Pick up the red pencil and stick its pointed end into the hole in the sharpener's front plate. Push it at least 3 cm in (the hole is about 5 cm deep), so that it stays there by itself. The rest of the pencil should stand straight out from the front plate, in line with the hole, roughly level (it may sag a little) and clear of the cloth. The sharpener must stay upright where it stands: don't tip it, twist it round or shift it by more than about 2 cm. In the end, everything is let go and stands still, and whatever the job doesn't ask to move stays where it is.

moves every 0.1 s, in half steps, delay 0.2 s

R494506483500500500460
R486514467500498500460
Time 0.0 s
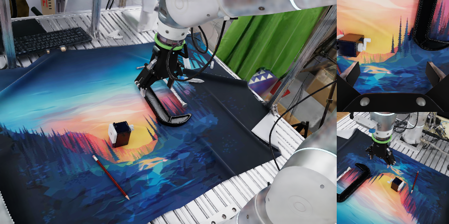C544 R530651419503600499418502443097e593499332

R473526433500494500460
R466536410500492500460
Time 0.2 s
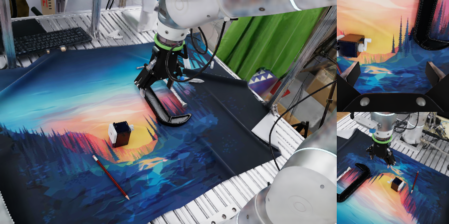C544 R529652418503600499418502443088e593499332

R463546389500490500471
R463552380498490501477
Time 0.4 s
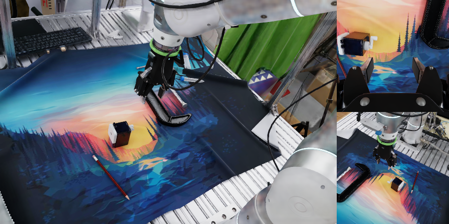C544 R526654412502600499418501443060e594499331

R463558377497488499493
R464560379499488498500
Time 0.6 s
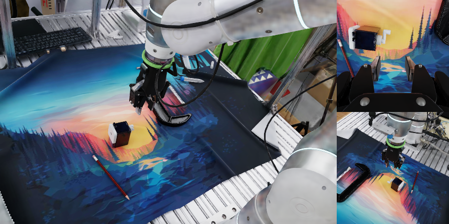C544 R521658402501600500419501441038e594499329

R465564381499488498500
R470570381499488498500
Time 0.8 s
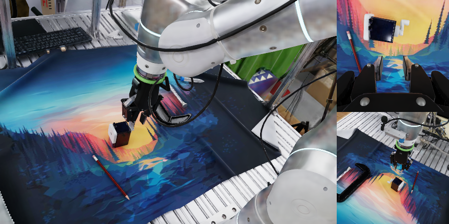C544 R517663392500600500420500439034e594498329

R476574394499488498500
R480578402499486498500
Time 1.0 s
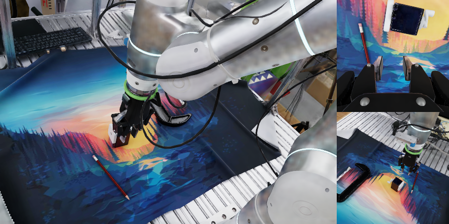C544 R512668381500600500422500438034e592499329

R492576426498490496500
R502572441497492495500
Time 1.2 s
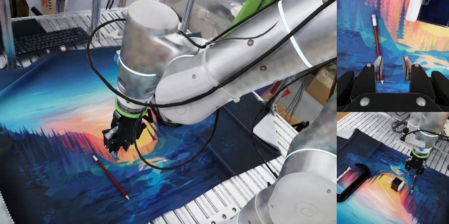C544 R508674372498600501424499435034e587499331

R508556467498496496500
R509544482
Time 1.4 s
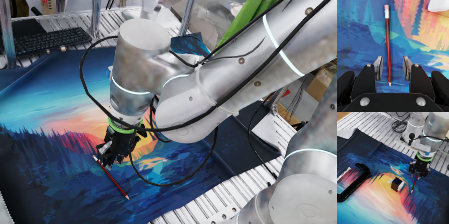C544 R506681366499600501426500433034e581501333

R511526495
R510512497
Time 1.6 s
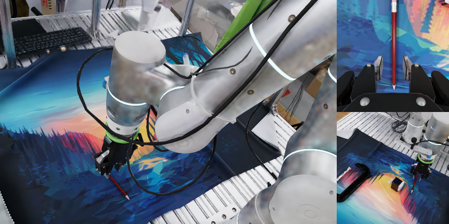C544 R505686363499600500427500432034e577502335

R504502500
hold
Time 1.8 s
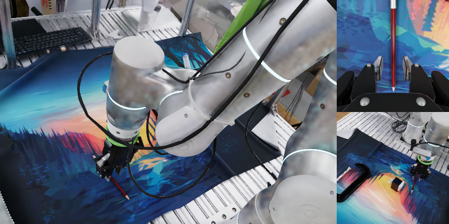C544 R506688363500600500427500432034e575502336

hold
R502512499500498500490
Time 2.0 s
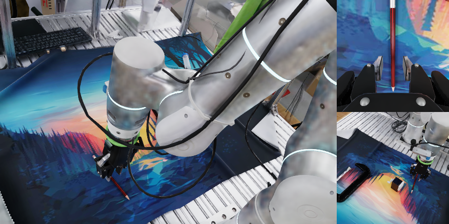C544 R507688363500600500427500432034e574502336

R502522499500498500490
R507528496499500498490
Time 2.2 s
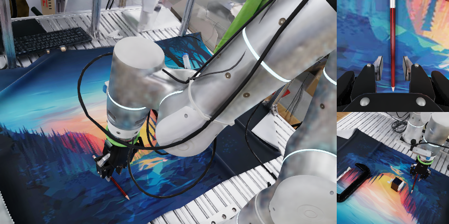C544 R507688363500600500427500432034e574502336

R510528497
R506524499
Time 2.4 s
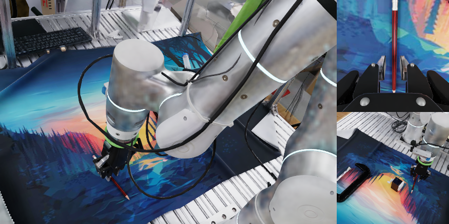C544 R506690363499600500427500431024e572503337

R506520499
R506512499
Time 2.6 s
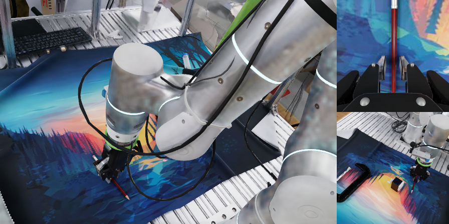C544 R506692363499600500427500431024e570504338

R505506497
hold
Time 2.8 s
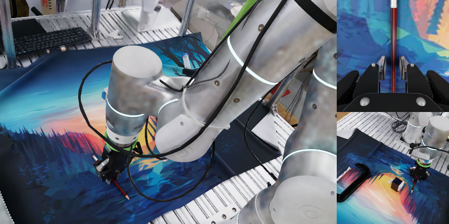C544 R506693363500600500427500431024e568505339

hold
hold
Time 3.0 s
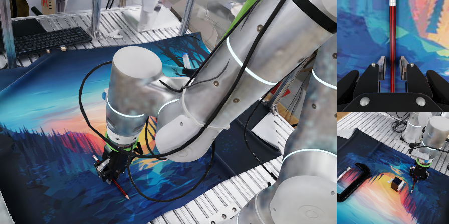C544 R507694363500600500427500432024e568505339

hold
R500500500500500500476
R500500500500500500476
R500500500500500500477
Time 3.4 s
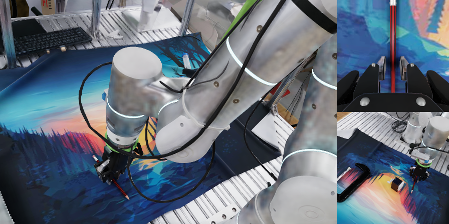C544 R507694363500600500427500431024e568505339

R500500500500500500493
R500500500500500500493
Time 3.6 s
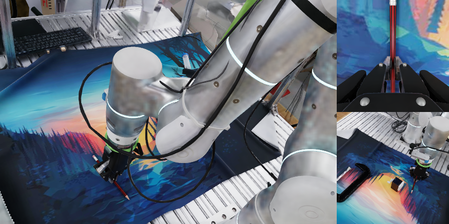C544 R507694363500600500427500431007e567505339

R500500500500500500493
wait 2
R500484500500496500493
R498466501500494500493
R474440511499470503493
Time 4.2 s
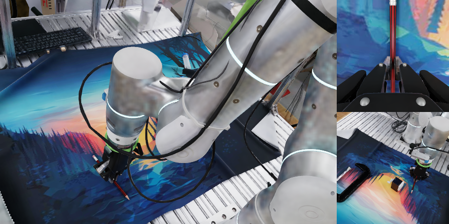C544 R507694362500600500428500431007e568505339

R449422519500448504493
R405426534501434506493
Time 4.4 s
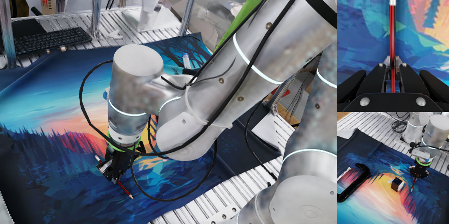C544 R509691362502600499432501426007e572503338

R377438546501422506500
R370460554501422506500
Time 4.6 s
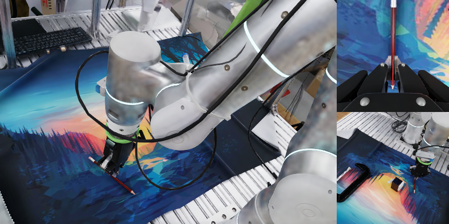C544 R505685364503600499451501413002e576502337

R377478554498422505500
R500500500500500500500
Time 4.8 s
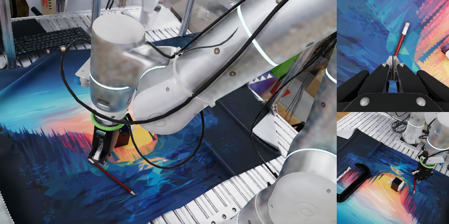C544 R495680369501600500480500402000e575503339

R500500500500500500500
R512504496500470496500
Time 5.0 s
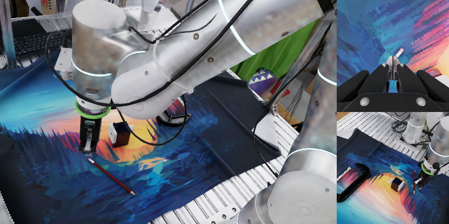C544 R486678373500600500497500400000e572505342

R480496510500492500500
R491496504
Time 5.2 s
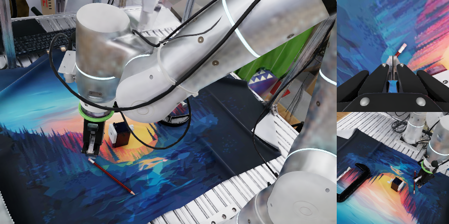C544 R489679372502600500502500400000e572504342

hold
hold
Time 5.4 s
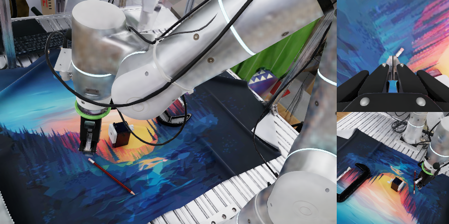C544 R487679372501600500504500400000e572505343

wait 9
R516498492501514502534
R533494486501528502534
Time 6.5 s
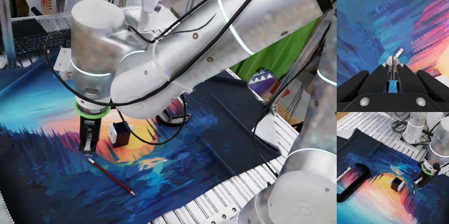C544 R487678373501600500504500400000e572505343

R567512473500542500533
R583528465501554502520
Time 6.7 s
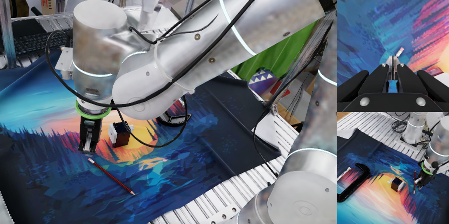C544 R488678372501600500496500400007e573504342

R592542465499558498506
R588546470498556496500
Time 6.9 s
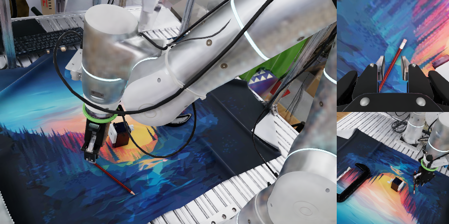C544 R491678370499600500484500401028e575503340

R556538483499540498500
R538532488500522500500
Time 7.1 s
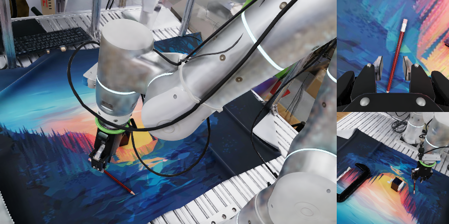C544 R500683366499600500457500410034e577502338

R520520495502510499500
R516512496
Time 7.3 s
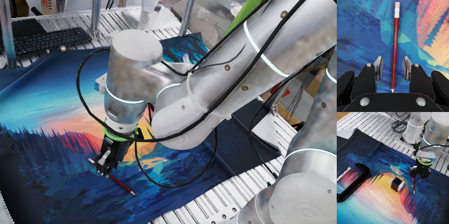C544 R504686365499600500446499416034e576502337

R505504497
hold
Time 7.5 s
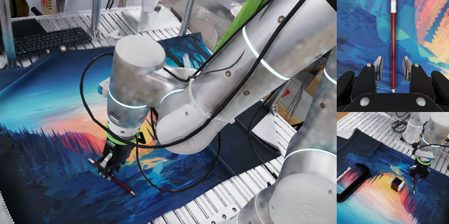C544 R506688364499600500444500417034e575503337

hold
hold
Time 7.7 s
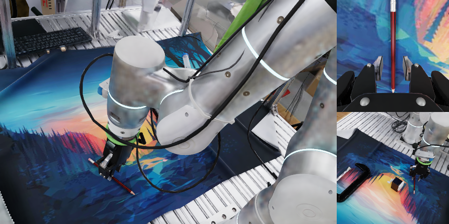C544 R506688364499600501444500417034e574503337

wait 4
R500510500498500501490
R500520500498500501490
R505526502499502498490
R507526501
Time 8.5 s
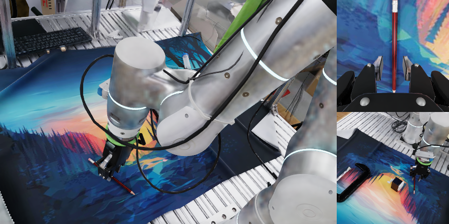C544 R506689364499600500444499417029e573503338

R504520500
R506516499
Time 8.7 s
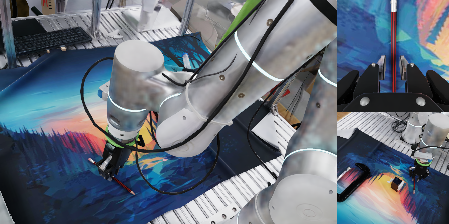C544 R506691364499600500443499418024e571504339

R504510500
R504504500
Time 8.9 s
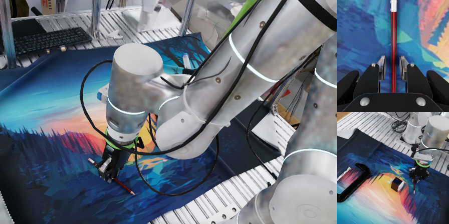C544 R506693364499600500443500418024e569505340

hold
hold
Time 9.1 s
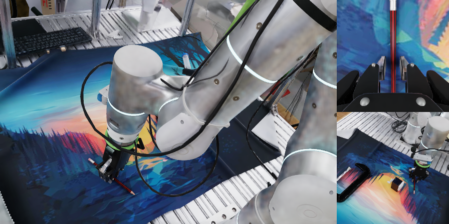C544 R506694364499600500443500418024e568505340

hold
R500500500500500500476
R500500500500500500476
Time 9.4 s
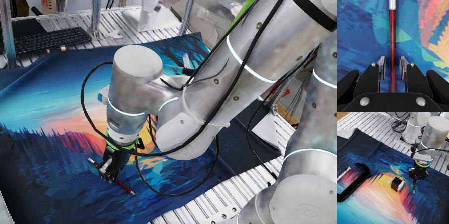C544 R507694364500600500443500418024e568505340

R500500500500500500477
R500500500500500500493
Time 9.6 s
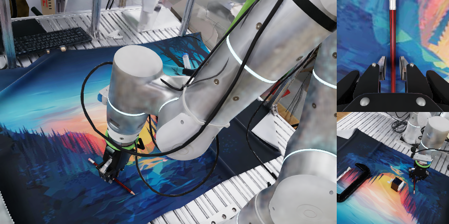C544 R507694364500600500443500418015e568505340

R500500500500500500493
R500500500500500500493
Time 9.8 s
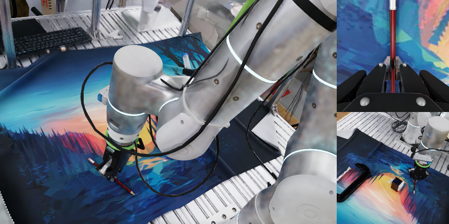C544 R507694364500600500443500418007e568505340

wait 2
R500490500
R500478500
R490462503501496502493
R480452505502494504493
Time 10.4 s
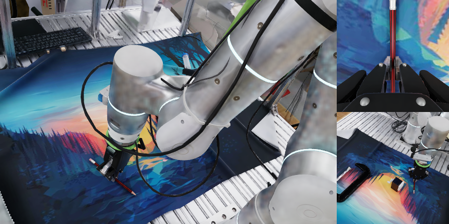C544 R508693364500600500443500418007e569505340

R461448511502480504493
R448448517500466504493
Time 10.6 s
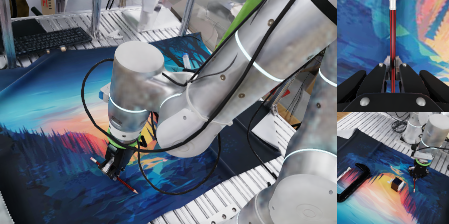C544 R508691364501600500444500417007e572504339

R425454524500456504493
R414462529500448504493
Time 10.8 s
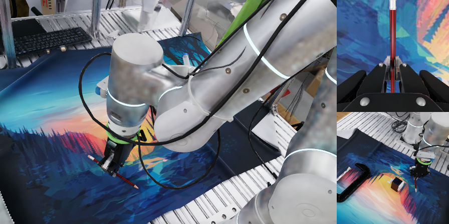C544 R506686365501600500454500411007e576502337

R406474531500446504493
R410482534499448503493
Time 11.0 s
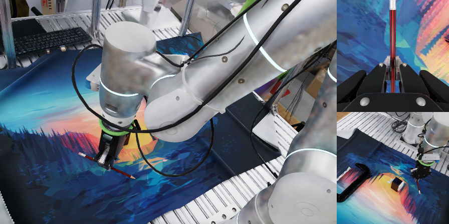C544 R500682367500600500471500404007e577502338

R414490534499446503493
R412492535499446503493
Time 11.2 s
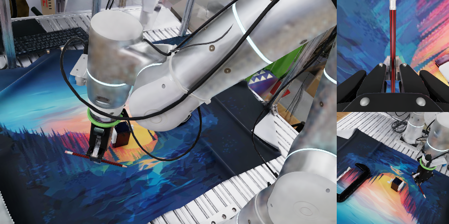C544 R492680370500600500492500400007e574504341

R422498537501450502493
R428500538499452503493
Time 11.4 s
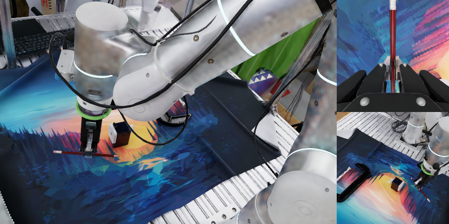C544 R485679373500600500513500401007e571506344

R461504538499466503493
R486506538499480503493
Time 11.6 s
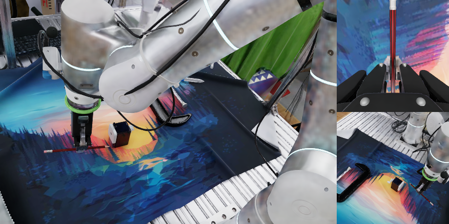C544 R478679377499600500533500405007e567508348

R507506528500490500493
R513502516
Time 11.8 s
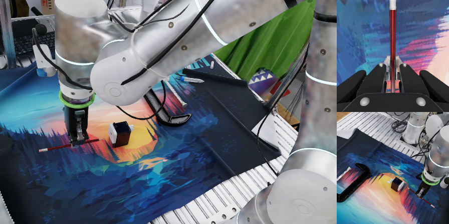C544 R475680380499600499543500410007e565509351

R508500507
R504500504
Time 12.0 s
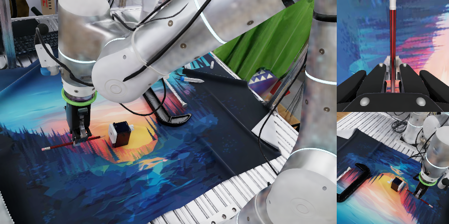C544 R476680382499600499545500411007e566510352

R501498502
hold
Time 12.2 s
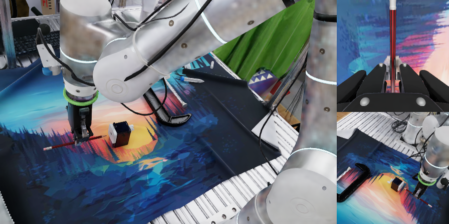C544 R477681383499600499545500411007e566510352

hold
R499496503
R499496503
R498498501
hold
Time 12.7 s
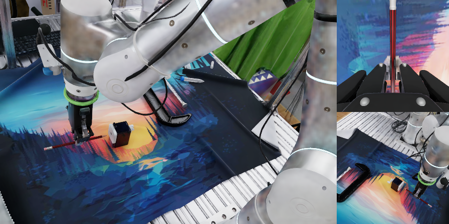C544 R477680383499600499545500411007e566510352

hold
R502498504
R505498506
R511498508
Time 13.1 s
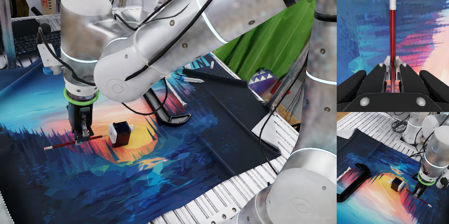C544 R477680383499600499545500411007e566510352

R514500506
R515500508
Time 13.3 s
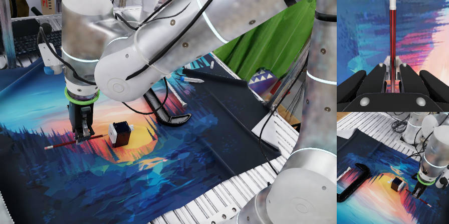C544 R478680384499600499546500411007e567510352

R518500509
R515498508
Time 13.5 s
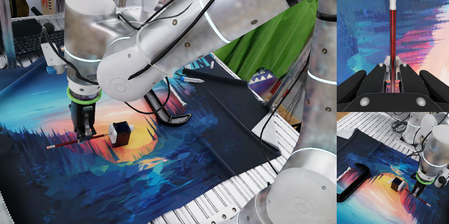C544 R479680384499600499546500411007e567509352

R513498507
R507498505
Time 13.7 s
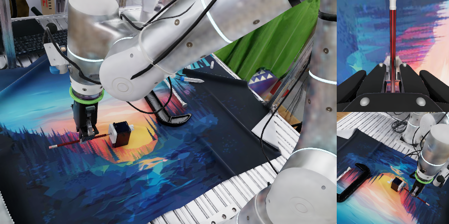C544 R480680385499600499546500411007e568509352

hold
hold
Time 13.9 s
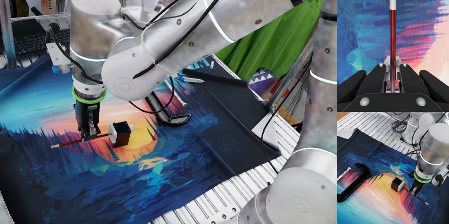C544 R481680386499600499546500411007e569509352

hold
hold
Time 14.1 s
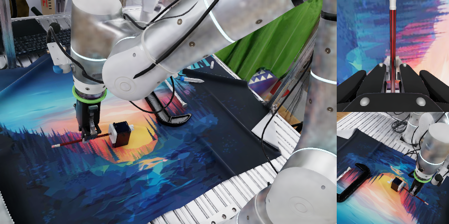C544 R482680386499600499545500411007e569509352

R505500502
R511502504
R517502507
R521500510
R521500512
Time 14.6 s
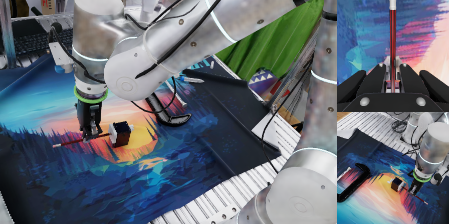C544 R483680386499600499546500411007e569508351

R521500512
R521500512
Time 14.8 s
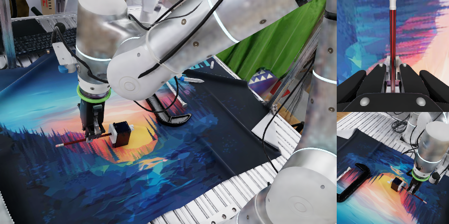C544 R484680387499600499546500411007e570508351

R521500512
R519500511
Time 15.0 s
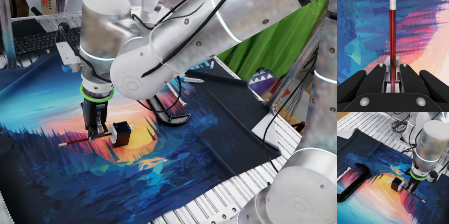C544 R486680388499600499546500411007e571508351

R518500509
R510500506
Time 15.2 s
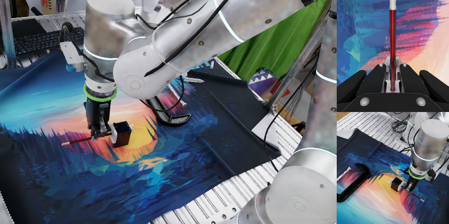C544 R488680389499600499546500411007e572508351

R504500503
hold
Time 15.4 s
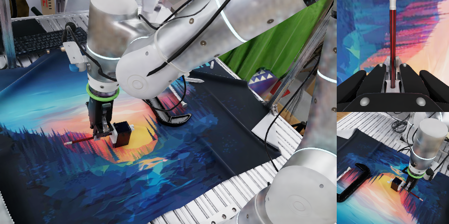C544 R490680390499600499546500411007e573507351

hold
R500500500500500500527
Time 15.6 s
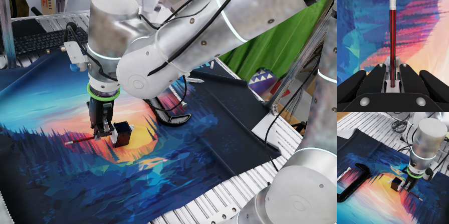C544 R490680390499600499545500411007e573507351

R500500500500500500527
R500500500500500500527
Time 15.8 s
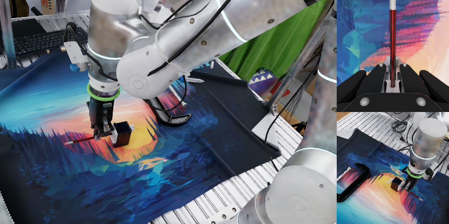C544 R490680390499600499545500411007e573507351

R500500500500500500516
R500482500
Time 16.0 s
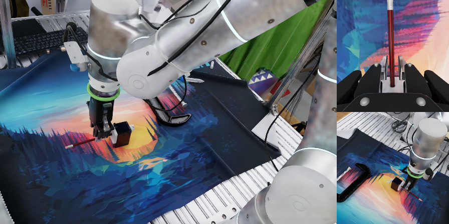C544 R490680390499600499545500411025e573507351

R498464501
R489434501
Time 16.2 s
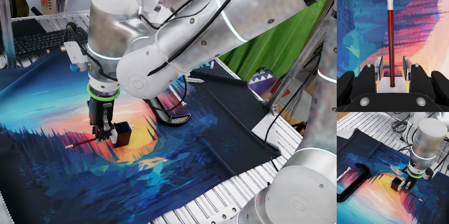C544 R490680390499600499545500411034e573507351

R479414499
R470414499
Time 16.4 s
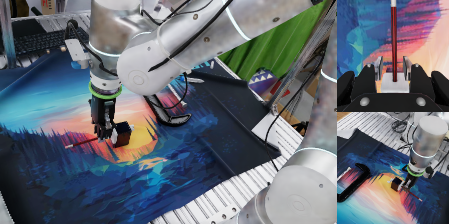C544 R492677389500600499545499411034e576506349

R468422498
R477444498
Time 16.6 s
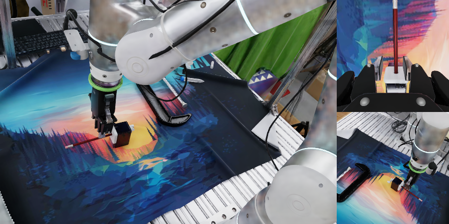C544 R491669389500600499545499411034e579504346

R479460499
R488480499
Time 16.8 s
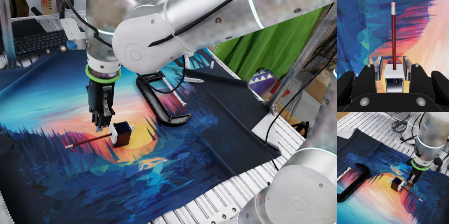C544 R488663388500600499545499411034e581503343

R493490499
hold
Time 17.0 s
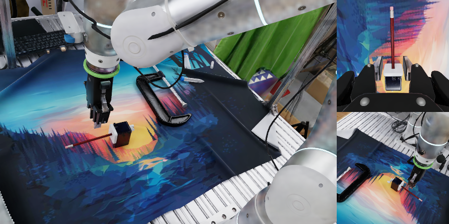C544 R487660388499600499545500411034e582502342

hold
hold
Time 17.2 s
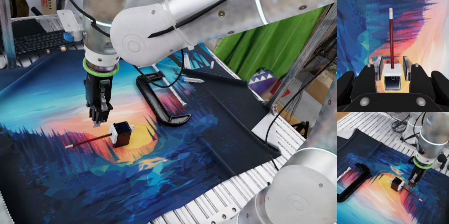C544 R487659389499600499545500411034e583502342

hold
hold
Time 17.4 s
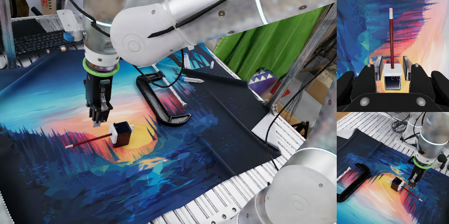C544 R487659388499600499545500411034e583502342

hold
hold
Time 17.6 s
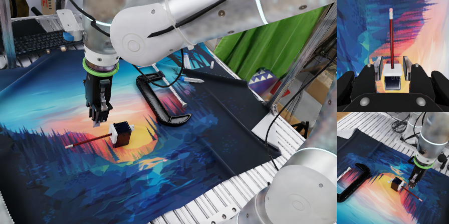C544 R487659388499600499545500411034e583502342

hold
hold
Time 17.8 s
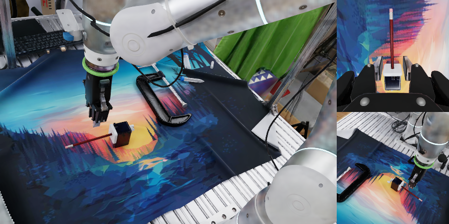C544 R487659388499600499545500411034e583502342

hold
hold
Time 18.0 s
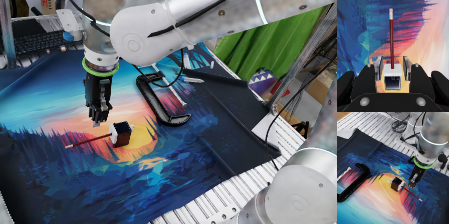C544 R487659388499600499545500411034e583502342

hold
hold
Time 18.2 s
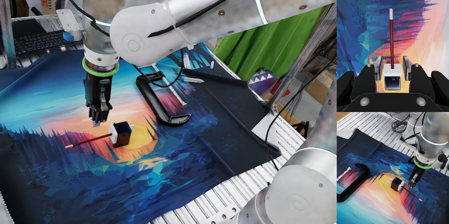C544 R486659388499600499545500411034e583502342

done
